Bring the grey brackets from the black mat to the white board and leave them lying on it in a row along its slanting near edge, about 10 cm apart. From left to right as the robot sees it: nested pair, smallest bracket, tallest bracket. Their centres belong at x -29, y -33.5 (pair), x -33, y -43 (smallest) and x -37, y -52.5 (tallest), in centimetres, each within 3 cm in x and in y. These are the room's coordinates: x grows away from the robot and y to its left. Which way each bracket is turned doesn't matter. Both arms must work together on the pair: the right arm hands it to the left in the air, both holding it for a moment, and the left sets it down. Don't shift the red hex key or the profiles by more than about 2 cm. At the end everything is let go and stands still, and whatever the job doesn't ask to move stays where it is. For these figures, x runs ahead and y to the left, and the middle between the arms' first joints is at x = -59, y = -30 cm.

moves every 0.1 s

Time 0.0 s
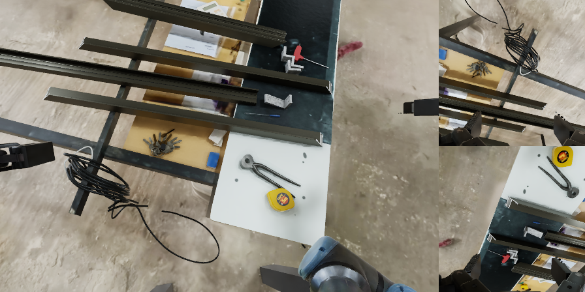C567 R608604317490588546401496486087 L430604288494589545401500486087

R500501503499498499500
R502506511498494498500
R503513525496487496500
R502522539495481493500
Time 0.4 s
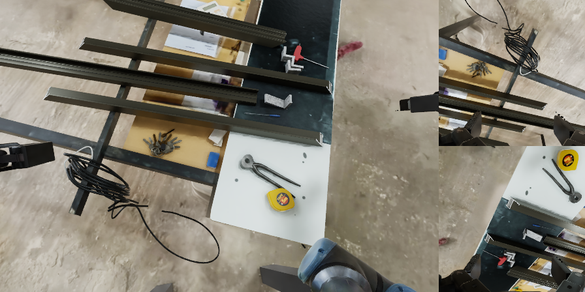C567 R609607323488590542403499476087 L430604288494589545401500486087

R498532551493475491500
R492544560492470490500
R483558567490466489500
R472571570490463488500
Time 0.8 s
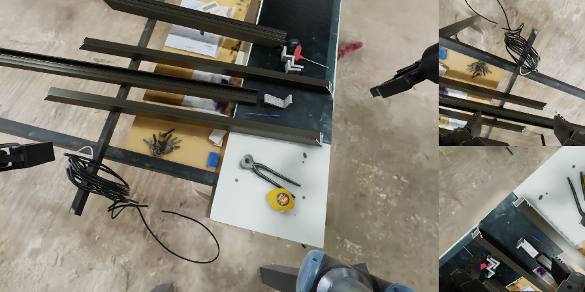C567 R606625345487596526420506440087 L430604288494589545401500486087

R461582569490461488500
R452590563491461489500
R445596554491462489500
R442596542492464490500
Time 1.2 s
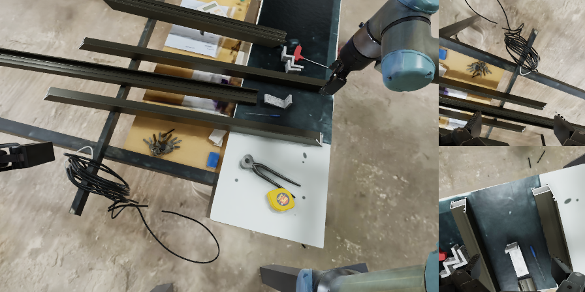C567 R588658367492599509459505409087 L430604288494589545401500486087

R443591531493467491500
R450579521494473493500
R461562512496480495500
R475539506497488497500
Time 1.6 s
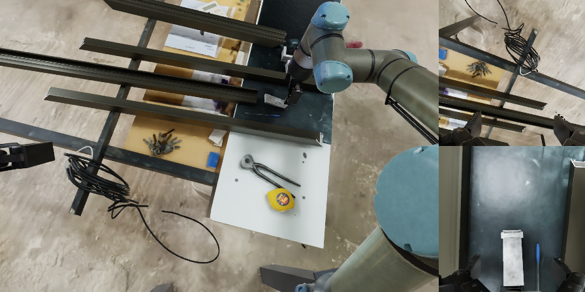C567 R571686375499600500490500400087 L430604288494589545401500486087

R489517502499494499500
R497503502
hold
hold
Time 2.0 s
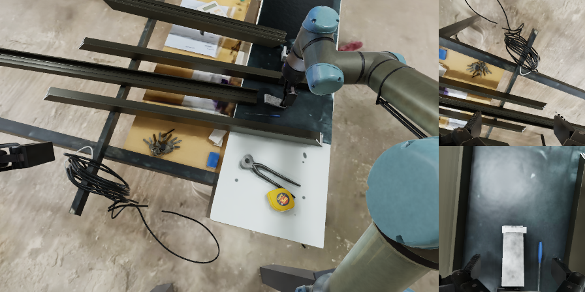C567 R570688375500600500494500400087 L430604288494589545401500486087

hold
R500512501
R499534502
R498544502
R499529500
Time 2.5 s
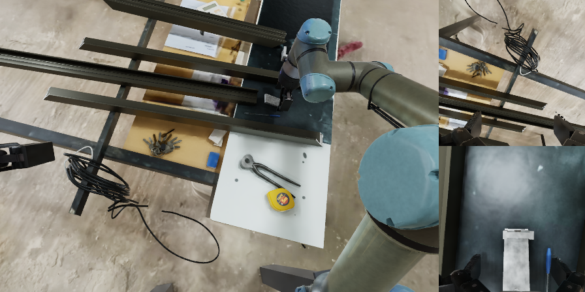C567 R569698376500600500494500400087 L430604288494589545401500486087

R499510499
hold
hold
hold
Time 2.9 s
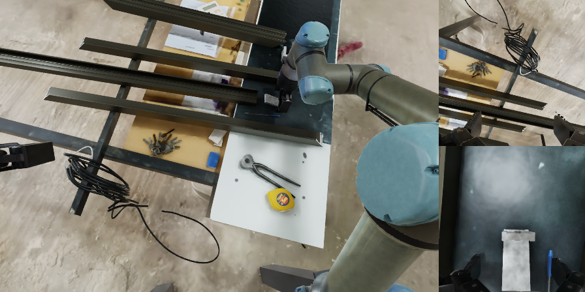C567 R569700376500600500494500400087 L430604288494589545401500486087

R499500500500499500460
R499500500500499500460
R499500500500499500460
R500500500500500500460
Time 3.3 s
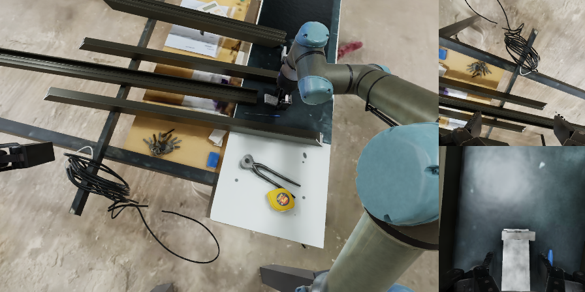C567 R569700376500600500495500400052 L430604288494589545401500486087

R500500500500500500460
R500499500500500500460
R500499500500500500462
R500499500500500500475
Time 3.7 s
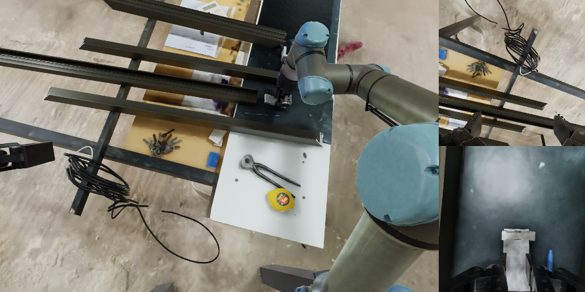C567 R569700376500600500495500400026 L430604288494589545401500486087

R500499500500500500475
R500499500500500500475
R500489500
R500479501
R500462501
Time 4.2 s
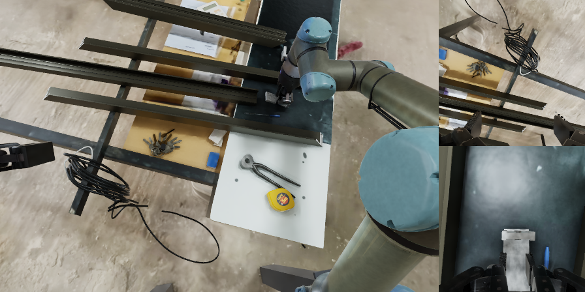C567 R569695375500600500495500400026 L430604288494589545401500486087

R500452501
R500465500
R500485500
hold
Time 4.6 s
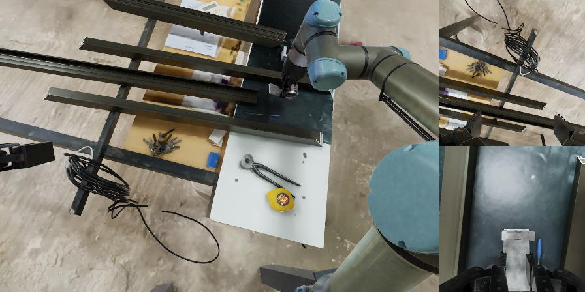C567 R569684375500600500495500400026 L430604288494589545401500486087

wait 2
R501498497
R503493487500501500490
R507485471
R512478454500503500490
R514474440500503500490
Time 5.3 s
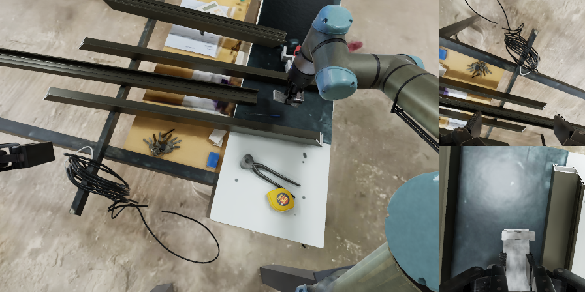C567 R572679363500600500493500400026 L430604288494589545401500486087

R516475427500504500490
R516479416500504500490
R516485407500505500490
R513493402500505500490
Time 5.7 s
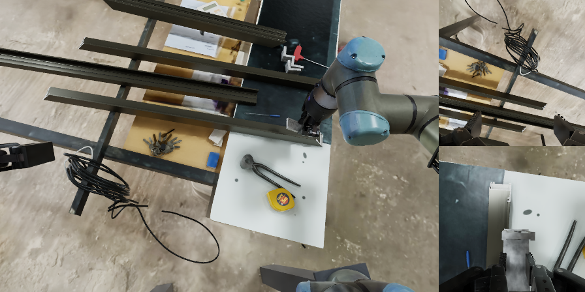C567 R577672332500600500487500401026 L430604288494589545401500486087

R512503401500505500490
R509513402500504500490
R508522407500504500490
R505529414500504500490
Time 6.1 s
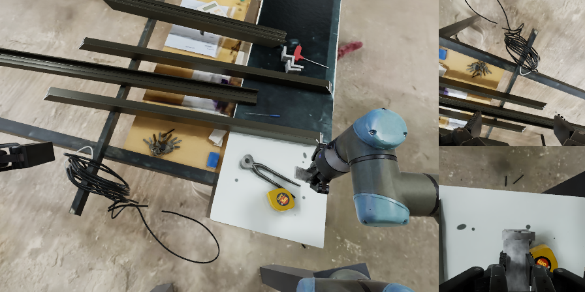C567 R579677296500600500482500402026 L430604288494589545401500486087

R504533424500504500490
R502534436500504500490
R501531449500503500490
R500526463
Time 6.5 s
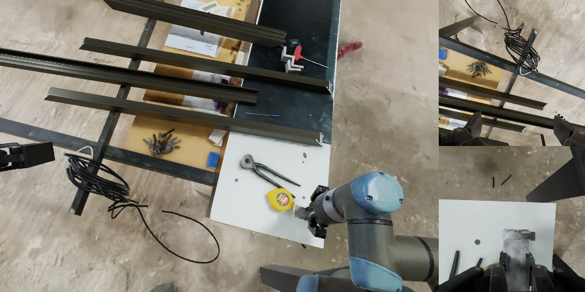C567 R580689273500600500478500402026 L430604288494589545401500486087

R500516478500501500490
R500507491
R500502498
hold
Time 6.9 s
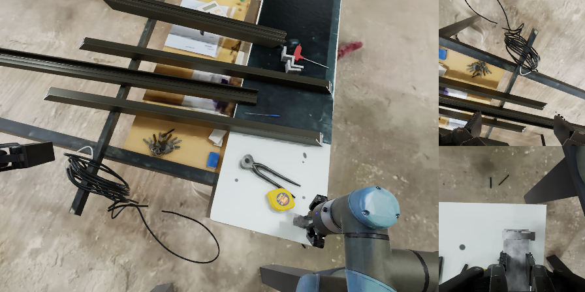C567 R580692269500600500477500403026 L430604288494589545401500486087

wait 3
R500507500
R500521500
R500526499
R500517499
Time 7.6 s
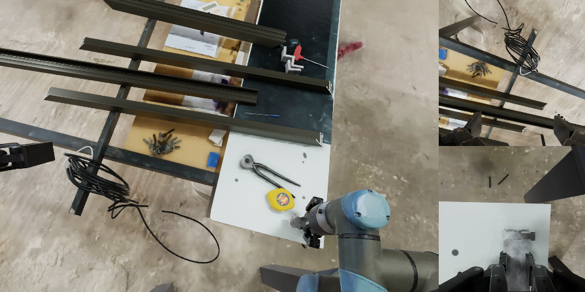C567 R580698269500600500477500403026 L430604288494589545401500486087

R500505500
hold
hold
hold
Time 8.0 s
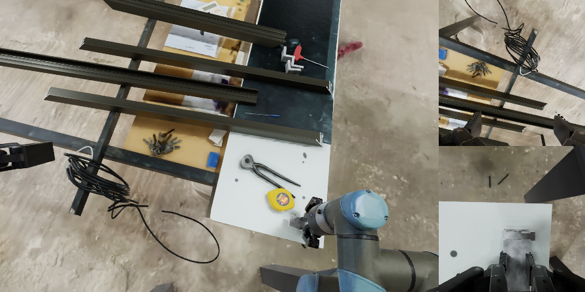C567 R580699269500600500477500403026 L430604288494589545401500486087

hold
R500500500500500500523
R500500500500500500523
R500500500500500500523
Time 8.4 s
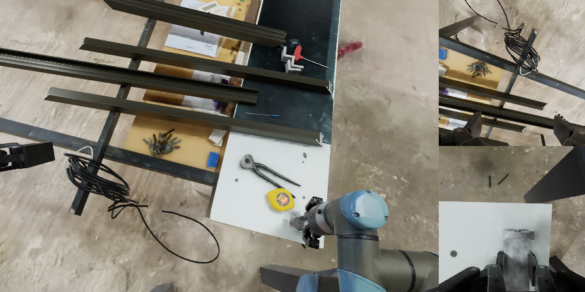C567 R580699269500600500477500403038 L430604288494589545401500486087

R500499500500500500516
R500489500
R500480500
R500462501
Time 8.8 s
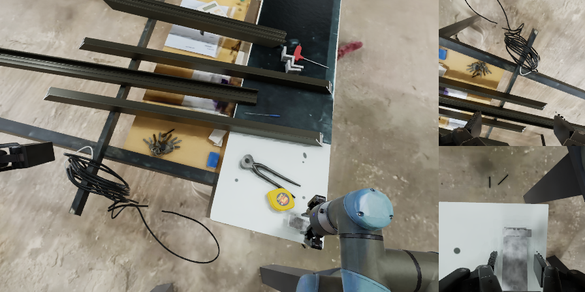C567 R580694269500600500477500403049 L430604288494589545401500486087

R500453501
R500464501
R500485501
R500500500
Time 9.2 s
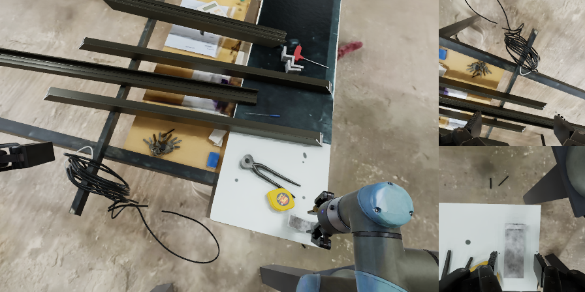C567 R580684269500600500477500403049 L430604288494589545401500486087

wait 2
R500498502
R501492508500502500500
R501483519500503500500
R502474530500505500500
R502467540500506500500
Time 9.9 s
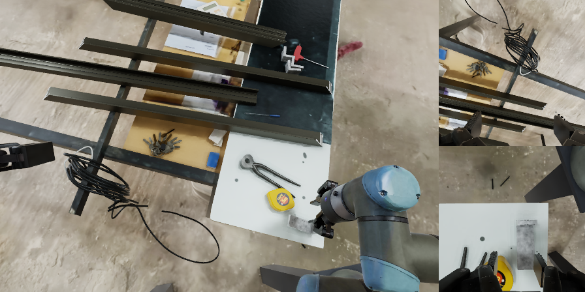C567 R580679275500600500474500403049 L430604288494589545401500486087

R503462550500507499500
R503460560499508499500
R504460570499509500500
R504461579500510500500
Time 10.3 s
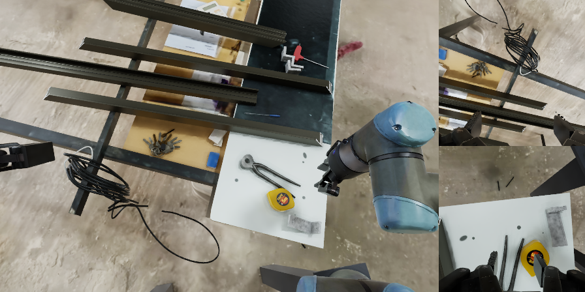C567 R581664296500600499464500407049 L430604288494589545401500486087

R504465587500511500500
R503470594500511500500
R503478600500511500500
R502486604500512500500
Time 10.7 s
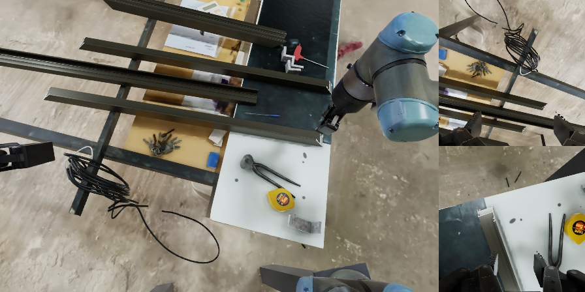C567 R583652335500600500450500413049 L430604288494589545401500486087

R501496605500512500500
R501506605500512500500
R500516602500512500500
R500524598499512500500
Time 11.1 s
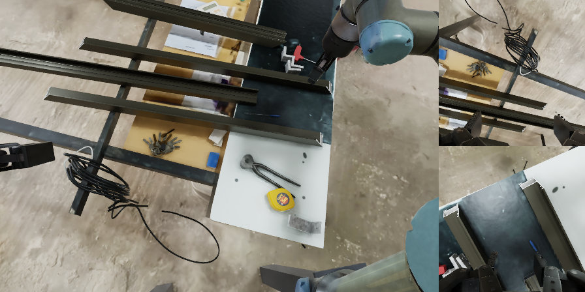C567 R584654374500600500437500422049 L430604288494589545401500486087

R499532592499512500500
R498538586499511500500
R497543577500511500500
R497544568500510500500
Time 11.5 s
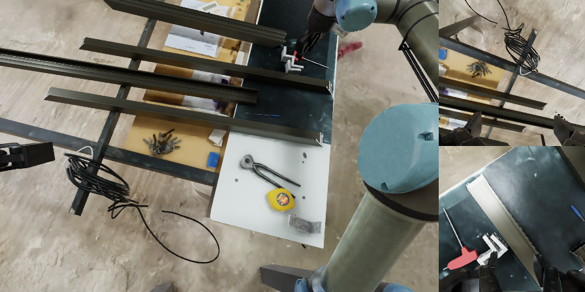C567 R584668405500600500426500432049 L430604288494589545401500486087

R497545558500509500500
R497543549500507500500
R497539539500506500500
R498533530500505500500
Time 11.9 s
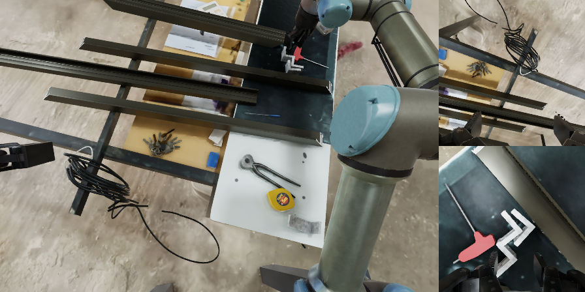C567 R583682421500600500421500439049 L430604288494589545401500486087

R498525522499504500500
R499516512
R499507505
R500502501
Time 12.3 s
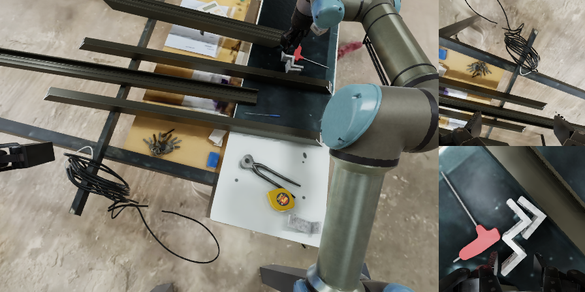C567 R582688427500600499419499442049 L430604288494589545401500486087

hold
hold
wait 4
R500511500
R499531502500498500500
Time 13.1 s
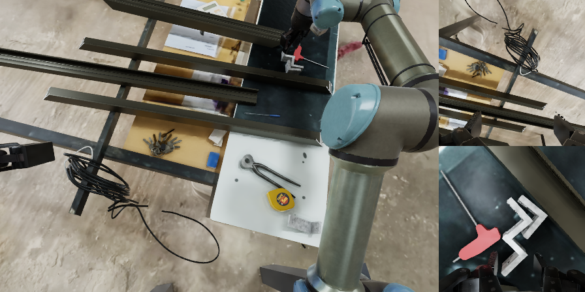C567 R582691428500600499419499441049 L430604288494589545401500486087

R498539502
R499525501
R500507500
hold
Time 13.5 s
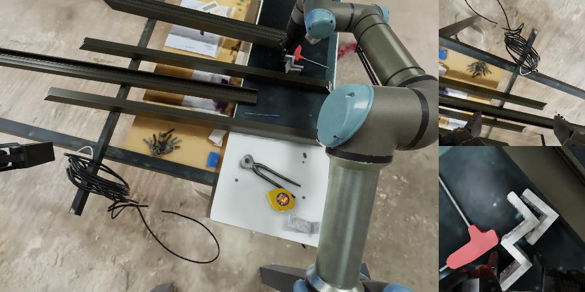C567 R582699428500600499420499440049 L430604288494589545401500486087

hold
hold
R500500500500499500460
R500500500500499500460
R500500500500500500460
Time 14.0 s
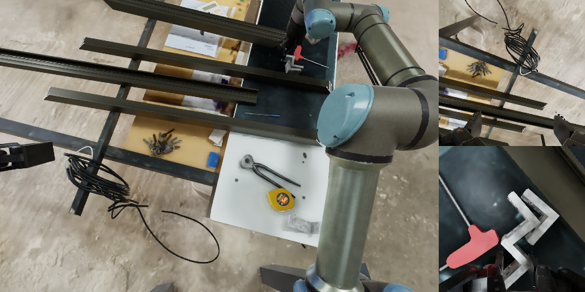C567 R582699428500600499420499440032 L430604288494589545401500486087

R500500500500500500467
R500500500500500500471
R500500500500500500471
R500490500500500500471
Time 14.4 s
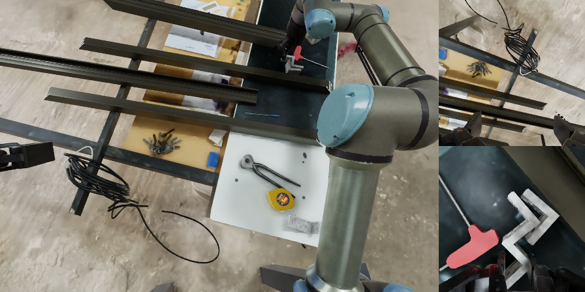C567 R582699428500600499420499440029 L430604288494589545401500486087

R500480500
R500461500
R500449500
R500462500
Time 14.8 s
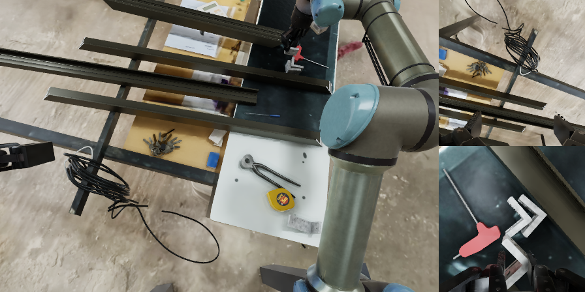C567 R582686428500600499420499440029 L430604288494589545401500486087

R500483501
R500497501
R500498500
hold
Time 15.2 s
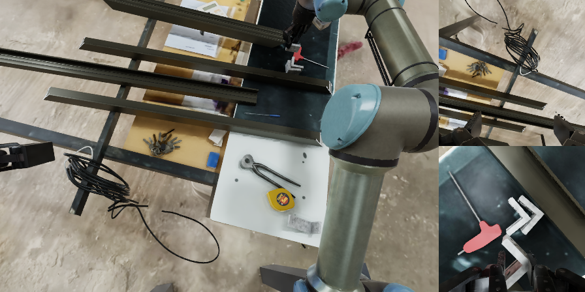C567 R582684428500600499420499440029 L430604288494589545401500486087

hold
R500498501
R500498501
hold
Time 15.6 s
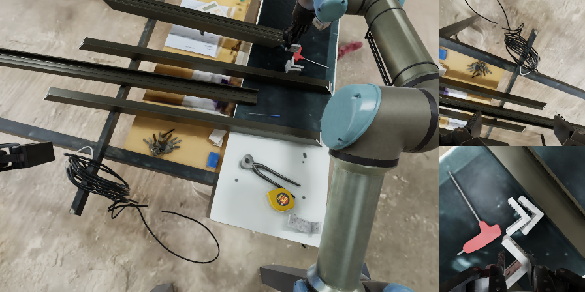C567 R582684428500600499420499440029 L430604288494589545401500486087

R498498499
R495496494500498500490
R489493486500496500490
R482489477500493500490
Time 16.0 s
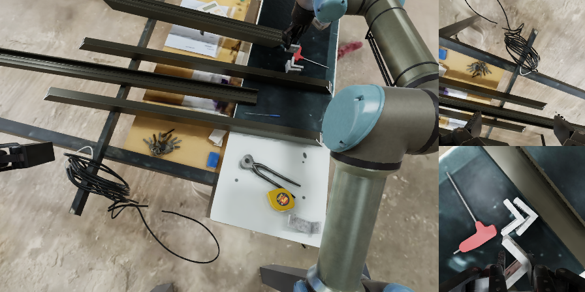C567 R580682425500600499422499437029 L430604288494589545401500486087

R477486469500491500490
R473483461500489500490
R471482453500488500490
R468482445500487500490
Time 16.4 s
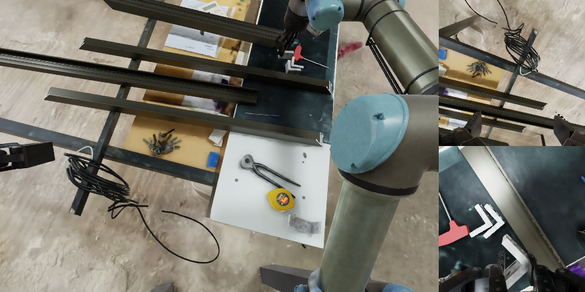C567 R570676410500600499432499427029 L430604288494589545401500486087

R467483436500485500490
R467485427500484500490
R470487420500483500490
R472490414500482500490
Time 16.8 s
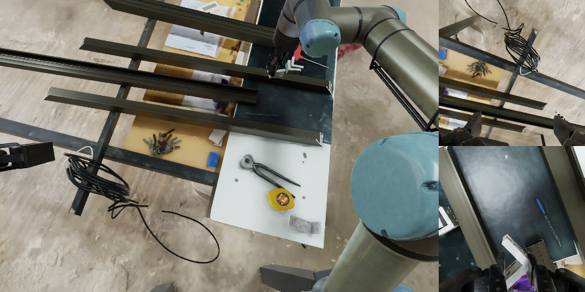C567 R558670383500600499448499414029 L430604288494589545401500486087

R475494408500482500490
R478499403500482500490
R483504400500482500490
R488509399500481500490
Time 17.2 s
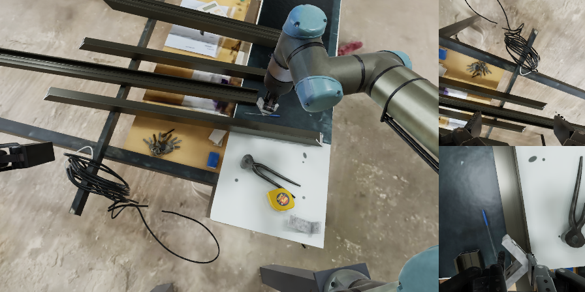C567 R550670347500600499470499405029 L430604288494589545401500486087

R492513399500482500490
R496517401500482500490
R500521405500483500490
R504524411500484500490
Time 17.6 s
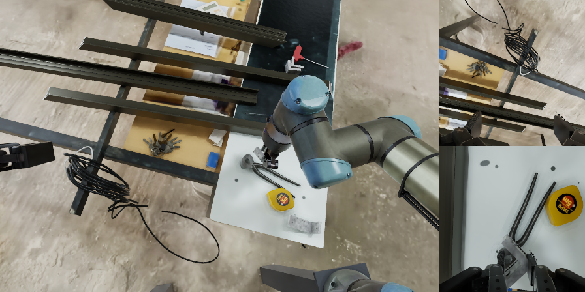C567 R548677311500600500492500400029 L430604288494589545401500486087

R507526417500486500490
R508526425500487500490
R509525433500488500490
R509522444500489500490
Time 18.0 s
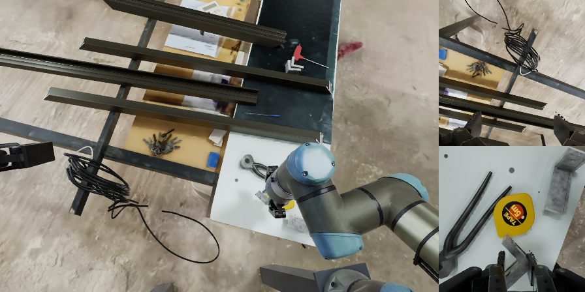C567 R551686284500600500509500400029 L430604288494589545401500486087

R508519455500492500490
R506515468500494500490
R504510480500497500490
R502505491
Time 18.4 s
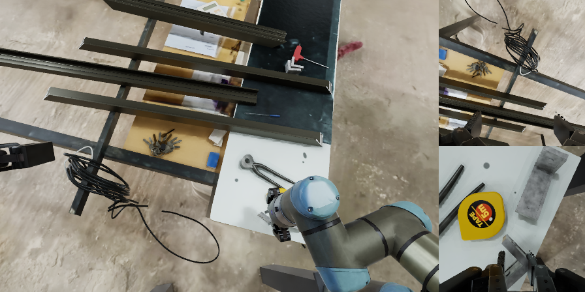C567 R553690273500600500515500401029 L430604288494589545401500486087

R500502497
hold
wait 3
R500508500
R500521500
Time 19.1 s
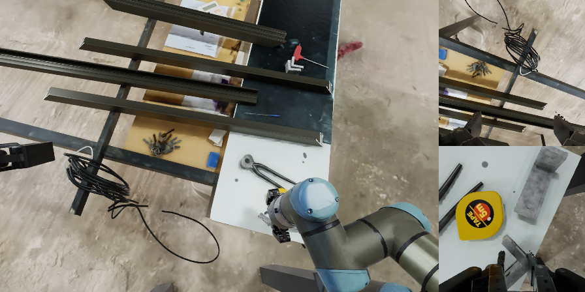C567 R553692273500600500515500401029 L430604288494589545401500486087

R500527500
R501517499
R501505500
R500500500
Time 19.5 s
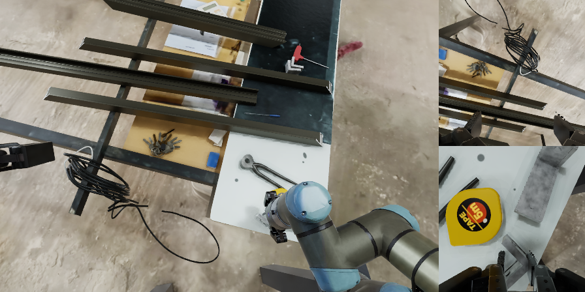C567 R553698273500600500515500401029 L430604288494589545401500486087

hold
hold
hold
hold
R500500500500500500540
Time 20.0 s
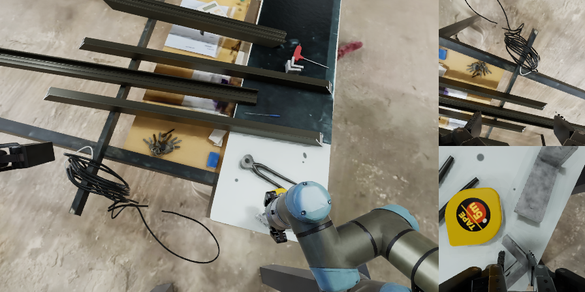C567 R553698272500600500515500401029 L430604288494589545401500486087

R500500500500500500540
R500500500500500500540
R500499500500500500539
R500489500500500500527
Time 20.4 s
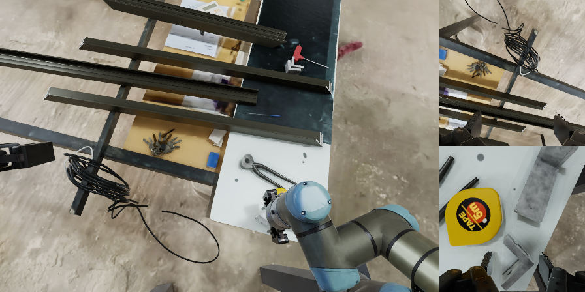C567 R553697272500600500515500401067 L430604288494589545401500486087

R500480500500500500515
R500463500
R500453500
R500465500
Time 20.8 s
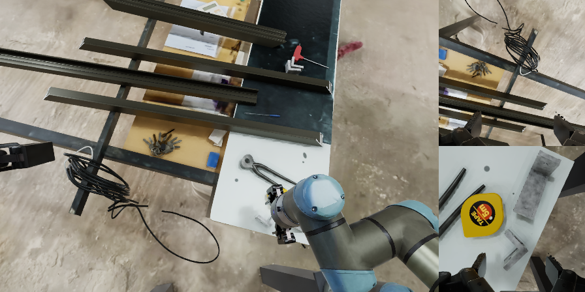C567 R553684273500600500516500401076 L430604288494589545401500486087

R500486500
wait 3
R500499503500501500500
R498494514500505500500
R496487532500511500500
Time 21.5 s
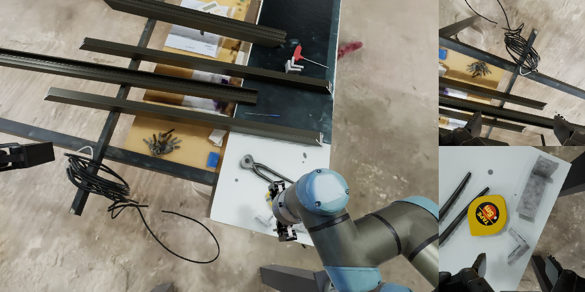C567 R552681276500600500512500401076 L430604288494589545401500486087

R494480550500517500500
R494477565500522500500
R495475579500526500500
R498477592499530500500
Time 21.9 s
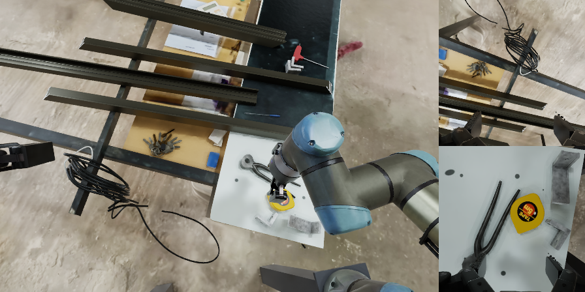C567 R550673301500600500483500401076 L430604288494589545401500486087

R503479603500534500500
R508485610500536500500
R514491615500538500500
R522499617499538500500
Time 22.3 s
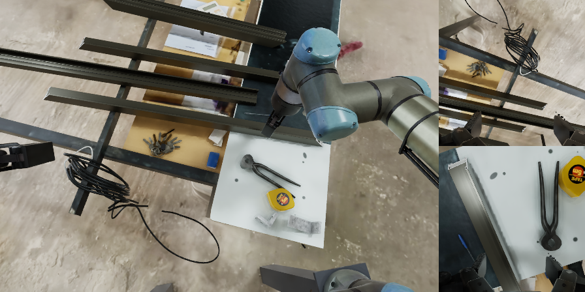C567 R554668342500600500440500420076 L430604288494589545401500486087

R529507616499539500500
R535515612500538500500
R540521606500537500500
R544526596500535500500
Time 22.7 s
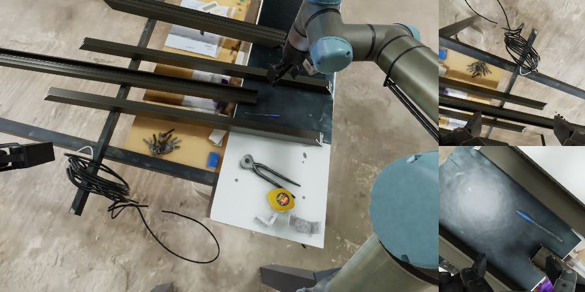C567 R568673382500600500410500457076 L430604288494589545401500486087

R546529585499533500500
R544531573500530500500
R541530560500526500500
R535527547500521500500
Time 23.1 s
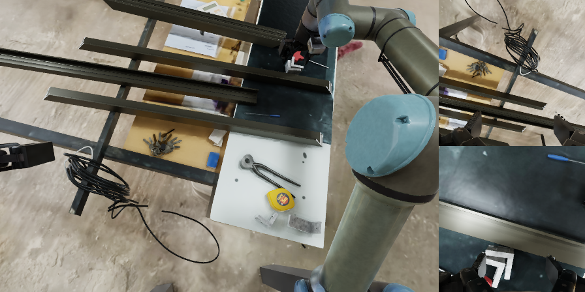C567 R583684408500600500400500493076 L430604288494589545401500486087

R528521533499515500500
R517513520499509500500
R508505508500504500500
R502501502
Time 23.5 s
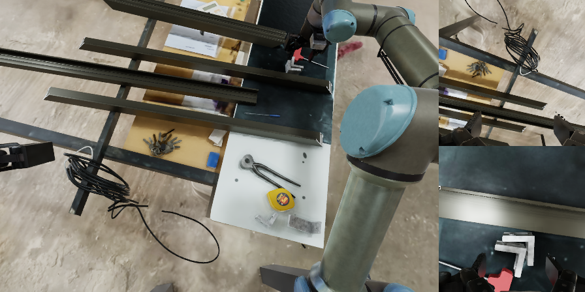C567 R589688415500600499400500504076 L430604288494589545401500486087

hold
hold
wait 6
R500511501
R500531502
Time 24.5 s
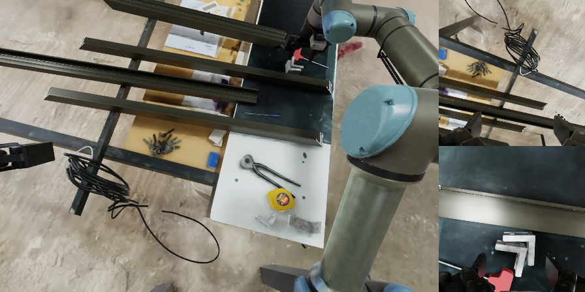C567 R589690416500600500400500504076 L430604288494589545401500486087

R499541502
R499529500
R499511499
R499504499
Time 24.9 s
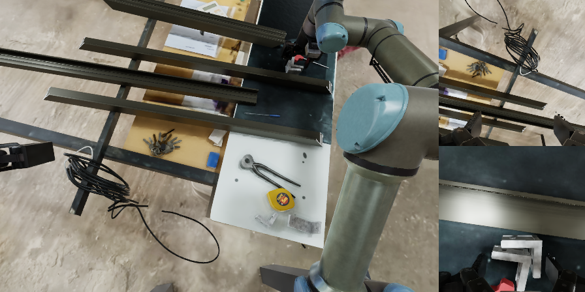C567 R589698416500600500400500504076 L430604288494589545401500486087

R499503499
R499503500
R499503500
R499502500
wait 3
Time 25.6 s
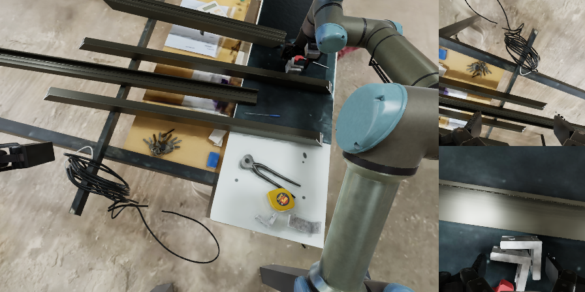C567 R589699416500600500400500504076 L430604288494589545401500486087

R500500500500499500460 L500500500498521511500
R500500500500499500460 L500500500497542521500
R500500500500499500460 L500500500496557529500
R500500500500500500460 L500500500496556528500
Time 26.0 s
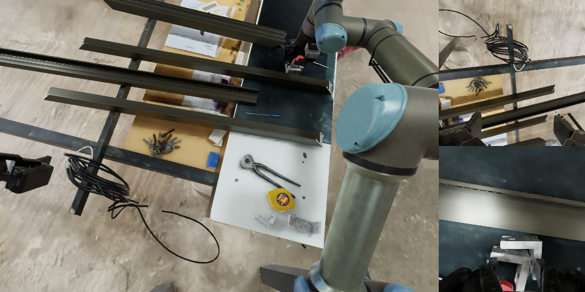C567 R589699416500600500400500503046 L430604288494589546410475536087

R500500500500500500460 L500500500495556529500
R500500499500500500460 L500500500495556529500
R500500499500500500460 L500499501495557529500
R500500500500500500460 L500500500496557529500
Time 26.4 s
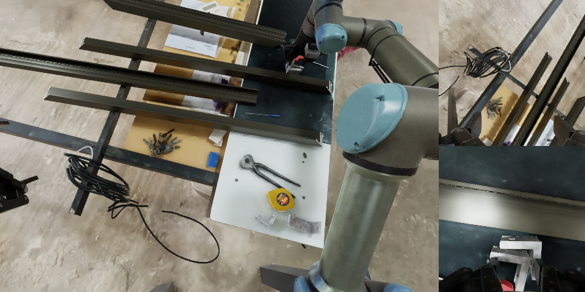C567 R589699416500600500400500503045 L430604288494589545471455584087

R500500499 L500500500497536518500
L500500500499514507500
hold
hold
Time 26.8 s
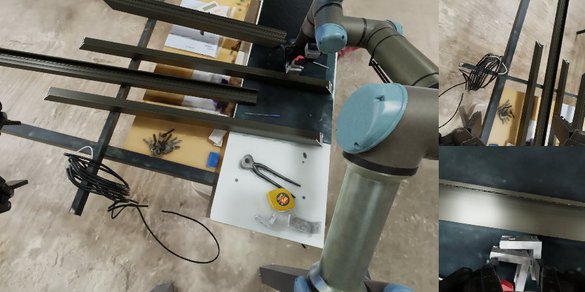C567 R589699416500600500400500503045 L430604288494589545495455589087

hold
R500490500
R500480500
R500461501
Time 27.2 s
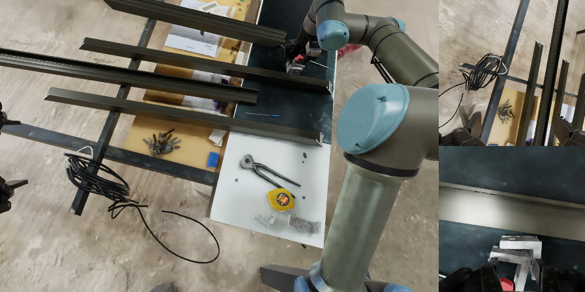C567 R589695416500600499400500503045 L430604288494589545495454589087

R500450501
R500463501
R500483501
R500498501
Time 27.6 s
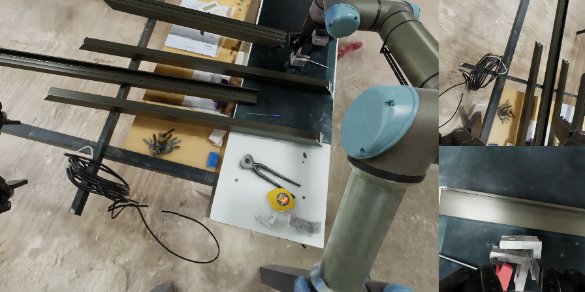C567 R589684416500600500400500503045 L430604288494589545495454589087

R500498501
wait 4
R496497497
R485493488500501500490
R470487474500503500490
R456481458500505500490
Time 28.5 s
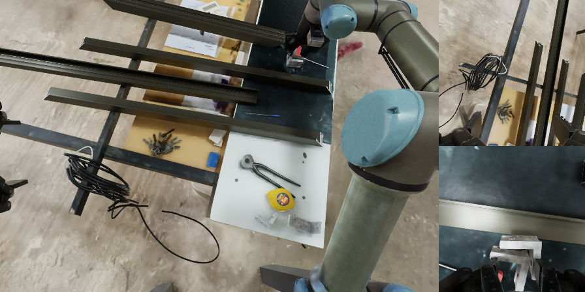C567 R582681410500600500400500506045 L430604288494589545495454589087

R445476443500506500490
R438475428500506500490
R436476415500507500490
R438478402500508500490
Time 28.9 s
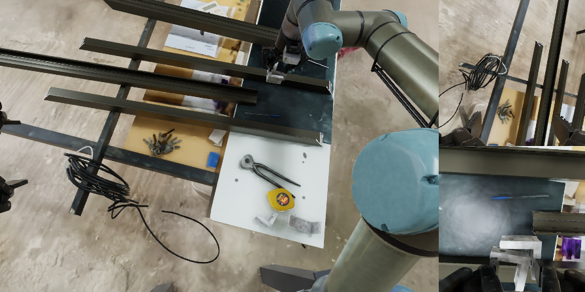C567 R559672383500600499401500514045 L430604288494589545495454589087

R443482392500508500490
R450487385500508500490
R460494382501508500490
R469499384501509500490
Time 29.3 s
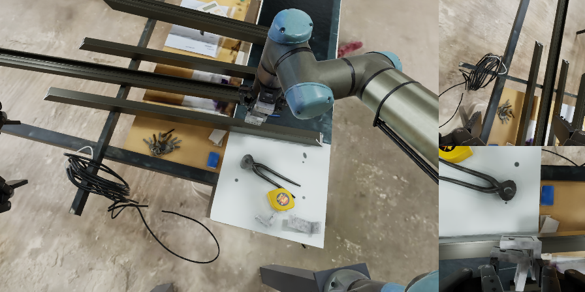C567 R541668340500600500403500524045 L430604288494589545495454589087

R479505389500508500490
R488509398500507500490
R495512410500506500490
R499512426500505500490
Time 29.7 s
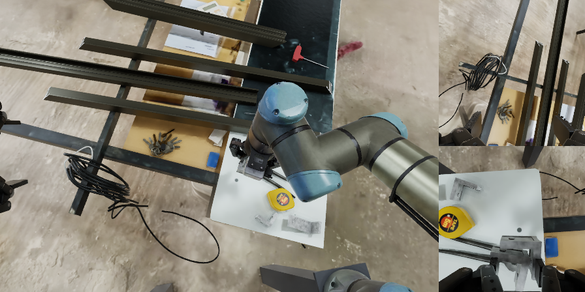C567 R536671307500600500405500532045 L430604288494589545495454589087

R501511446500504500490
R502507467
R501504486
R501501497
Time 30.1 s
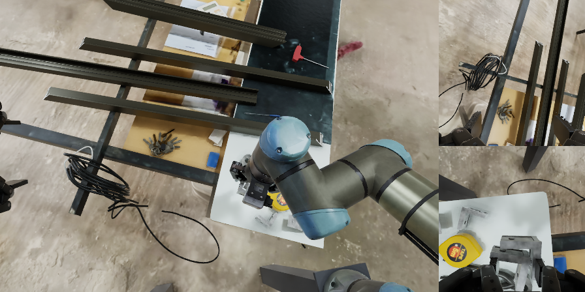C567 R536673293500600500406500535045 L430604288494589545495454589087

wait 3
L504503501499502500500
L514512505495506498500
L529525511489512496500
L544539515484518493500
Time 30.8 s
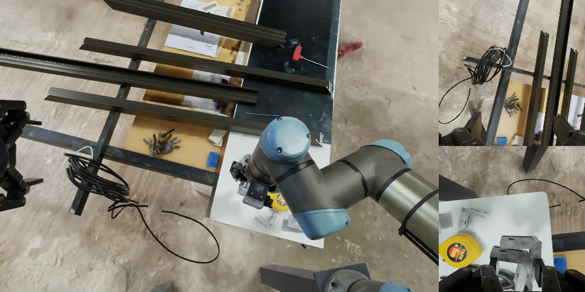C567 R536674292500600500407500535045 L437609291501593538502462593087

L557548515480523491500
L568555513477526487500
L576557510475528483500
L581558506474528479500
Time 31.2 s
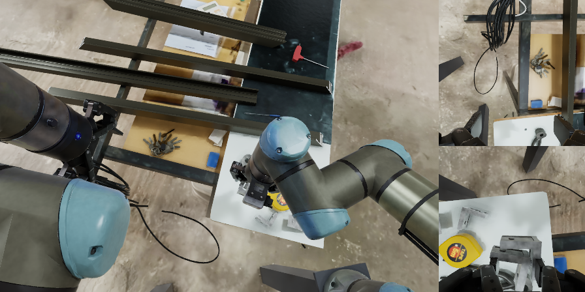C567 R536674292500600500407500535045 L462629295525597505529488595087

L583556502474527476500
L583553500474524473500
L581548499476520471500
L577544501477515471500
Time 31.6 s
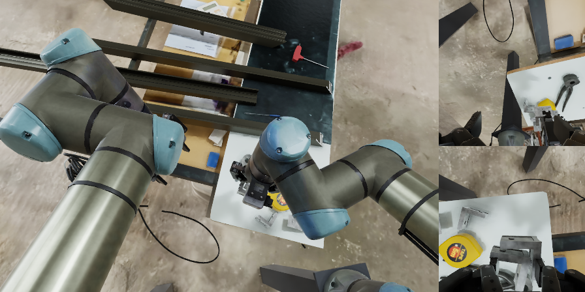C567 R536674292500600500407500535045 L493649295552578464555502584087

L570540503480510471500
L563537506482506473500
L555533508484502476500
L547530510487499480500
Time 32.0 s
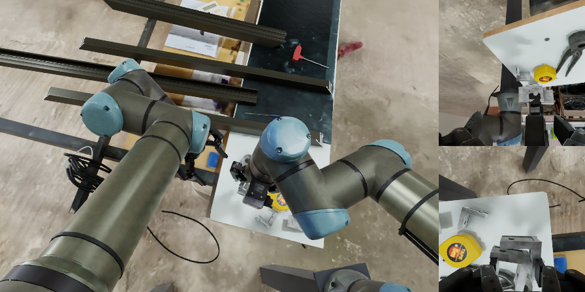C567 R536674292500600500407500535045 L515662297570547445561502579087

L537526510490497483500
L526521508493497488500
L516513505495499493500
L507506502498500497500
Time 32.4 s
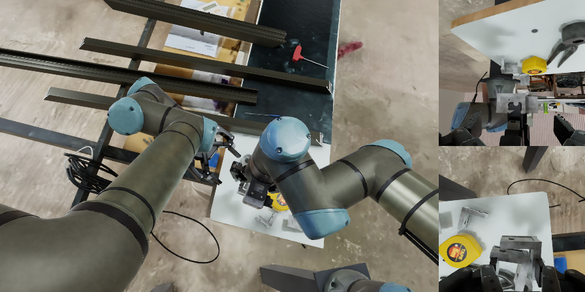C567 R536674292500600500407500535045 L524669300577531444559500581087

L502502500
hold
hold
hold
L504502497
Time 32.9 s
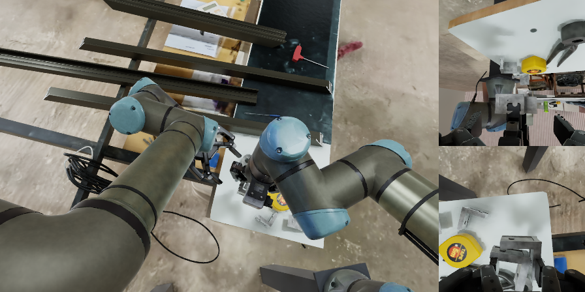C567 R536674292500600500407500535045 L525669300577531444559500581087

L512506492
L523510486500499501500
L528510481
L526508480
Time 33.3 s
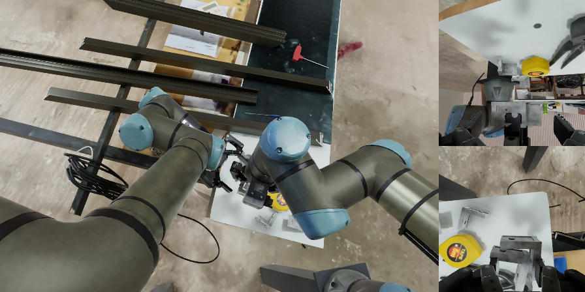C567 R536674292500600500407500535045 L532673295577531445558500581087

L518504485
L508501493
L502499498
hold
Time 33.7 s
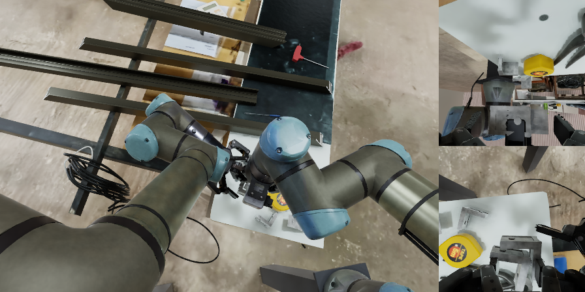C567 R536674292500600500407500535045 L535673292577531445558500581087

hold
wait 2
L500499500500500499460
L500499500500500499460
L500500500500500500460
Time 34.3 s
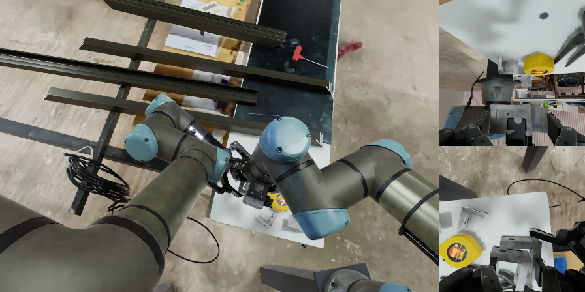C567 R536674292500600500407500535045 L535673292577531445558500581064

L500500501500500500460
L500500501500500500460
L500500500500500500460
L500500500500500500460
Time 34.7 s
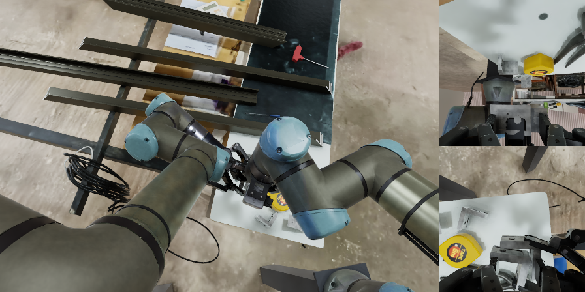C567 R536674293500600500407500535045 L535673292577531445558500581052

L500500500500500500460
R500500499500500500514
R500500500500500500510
R500500500500500500510
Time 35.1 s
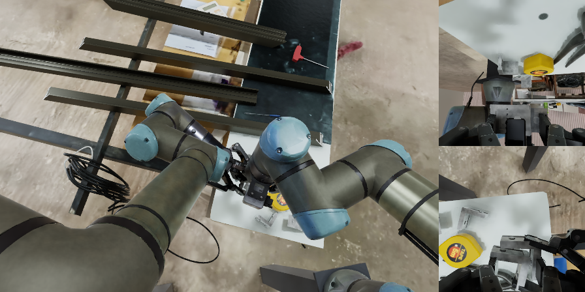C567 R536674292500600500406500535051 L535673292577531445558500581052

R500500500500500499507
R500492500
R499484500
R499467500
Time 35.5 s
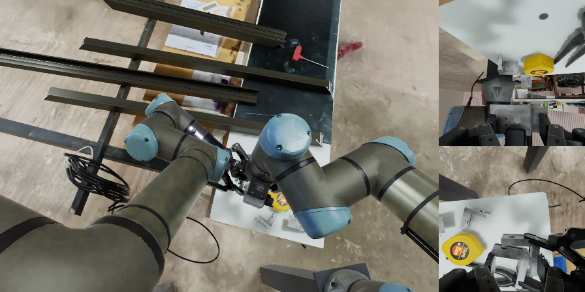C567 R536670292501600500407501536054 L535673292577531445558500581052

R499457500
R500448500
R500449500
R500467500
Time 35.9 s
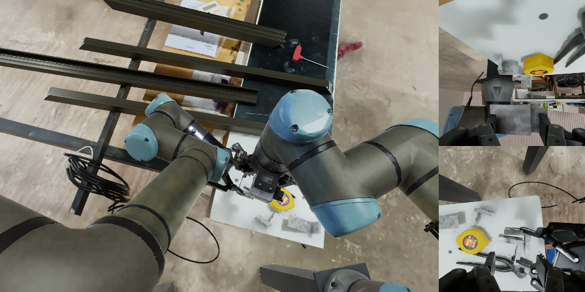C567 R536653292501600500407501536054 L535673292577531445558500581052

R499487500
hold
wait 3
L497517495
L490552481
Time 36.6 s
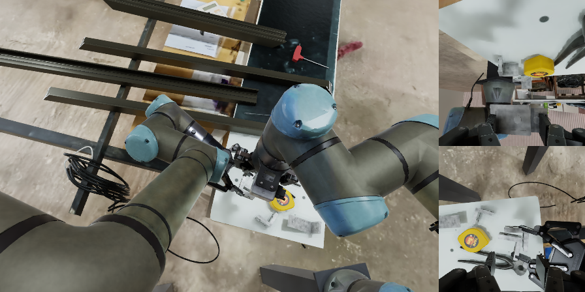C567 R536651292501600500407501535054 L535677291577531445558500581052

L481580465
L481571465
L489536480
L497509494
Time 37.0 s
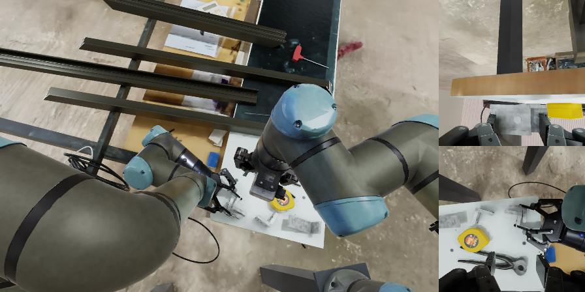C567 R536651292501600500407501535054 L530698281577531445558500581052

hold
hold
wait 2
L499500500500501500522
L500500500500501500522
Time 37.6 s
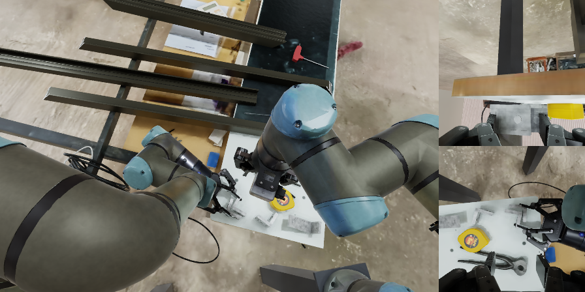C567 R536651292500600500407501535054 L529698281577531444559500581054

L500500501500500500522
L500500500500500500518
L500494500500500500505
L500488500
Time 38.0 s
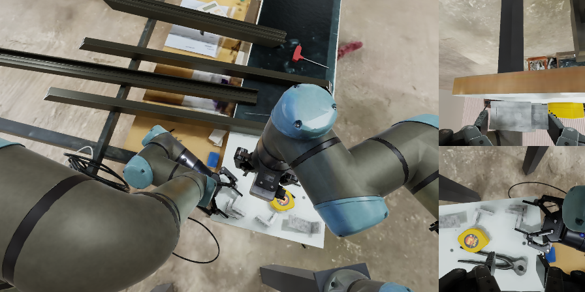C567 R536651292500600500407501535054 L529696281577531444559500581073

L489471509
L477458516
L468449523
L469450523
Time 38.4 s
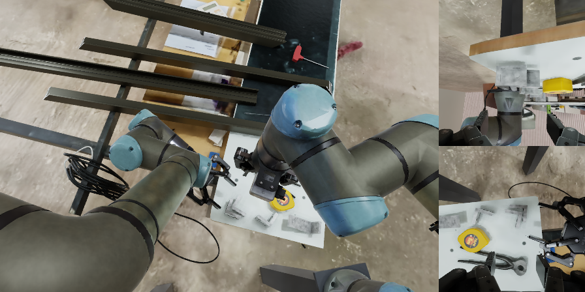C567 R536651292500600500407501535054 L521682287577531444559500581073

L480469515
L492487506
hold
hold
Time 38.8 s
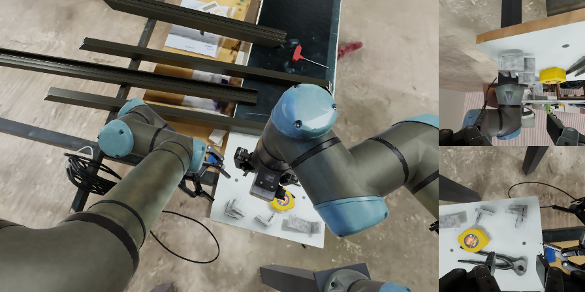C567 R536651292500600500407501535054 L518676290577531444559500581073

hold
hold
hold
hold
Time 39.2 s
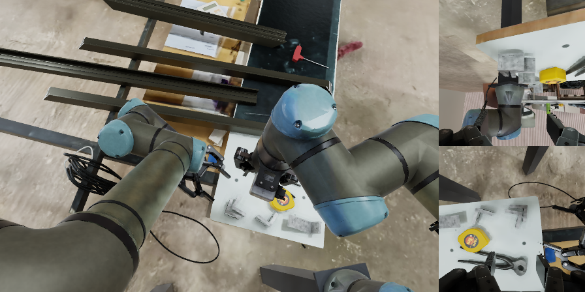C567 R536651292500600500407501535054 L518676290577531444559500581073

hold
hold
hold
hold
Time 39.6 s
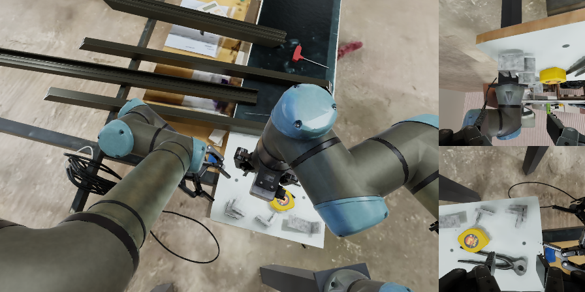C567 R536651292500600500407501535054 L518676290577531444559500581073

hold
hold
hold
hold
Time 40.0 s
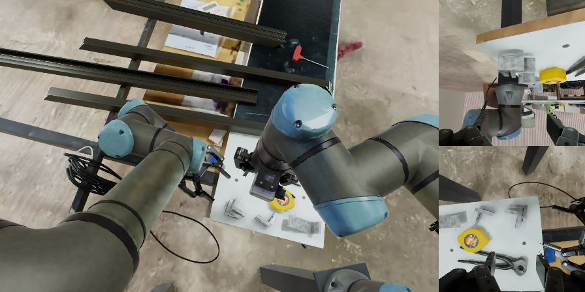C567 R536651292500600500407500535054 L518676290577531444559500581073

done
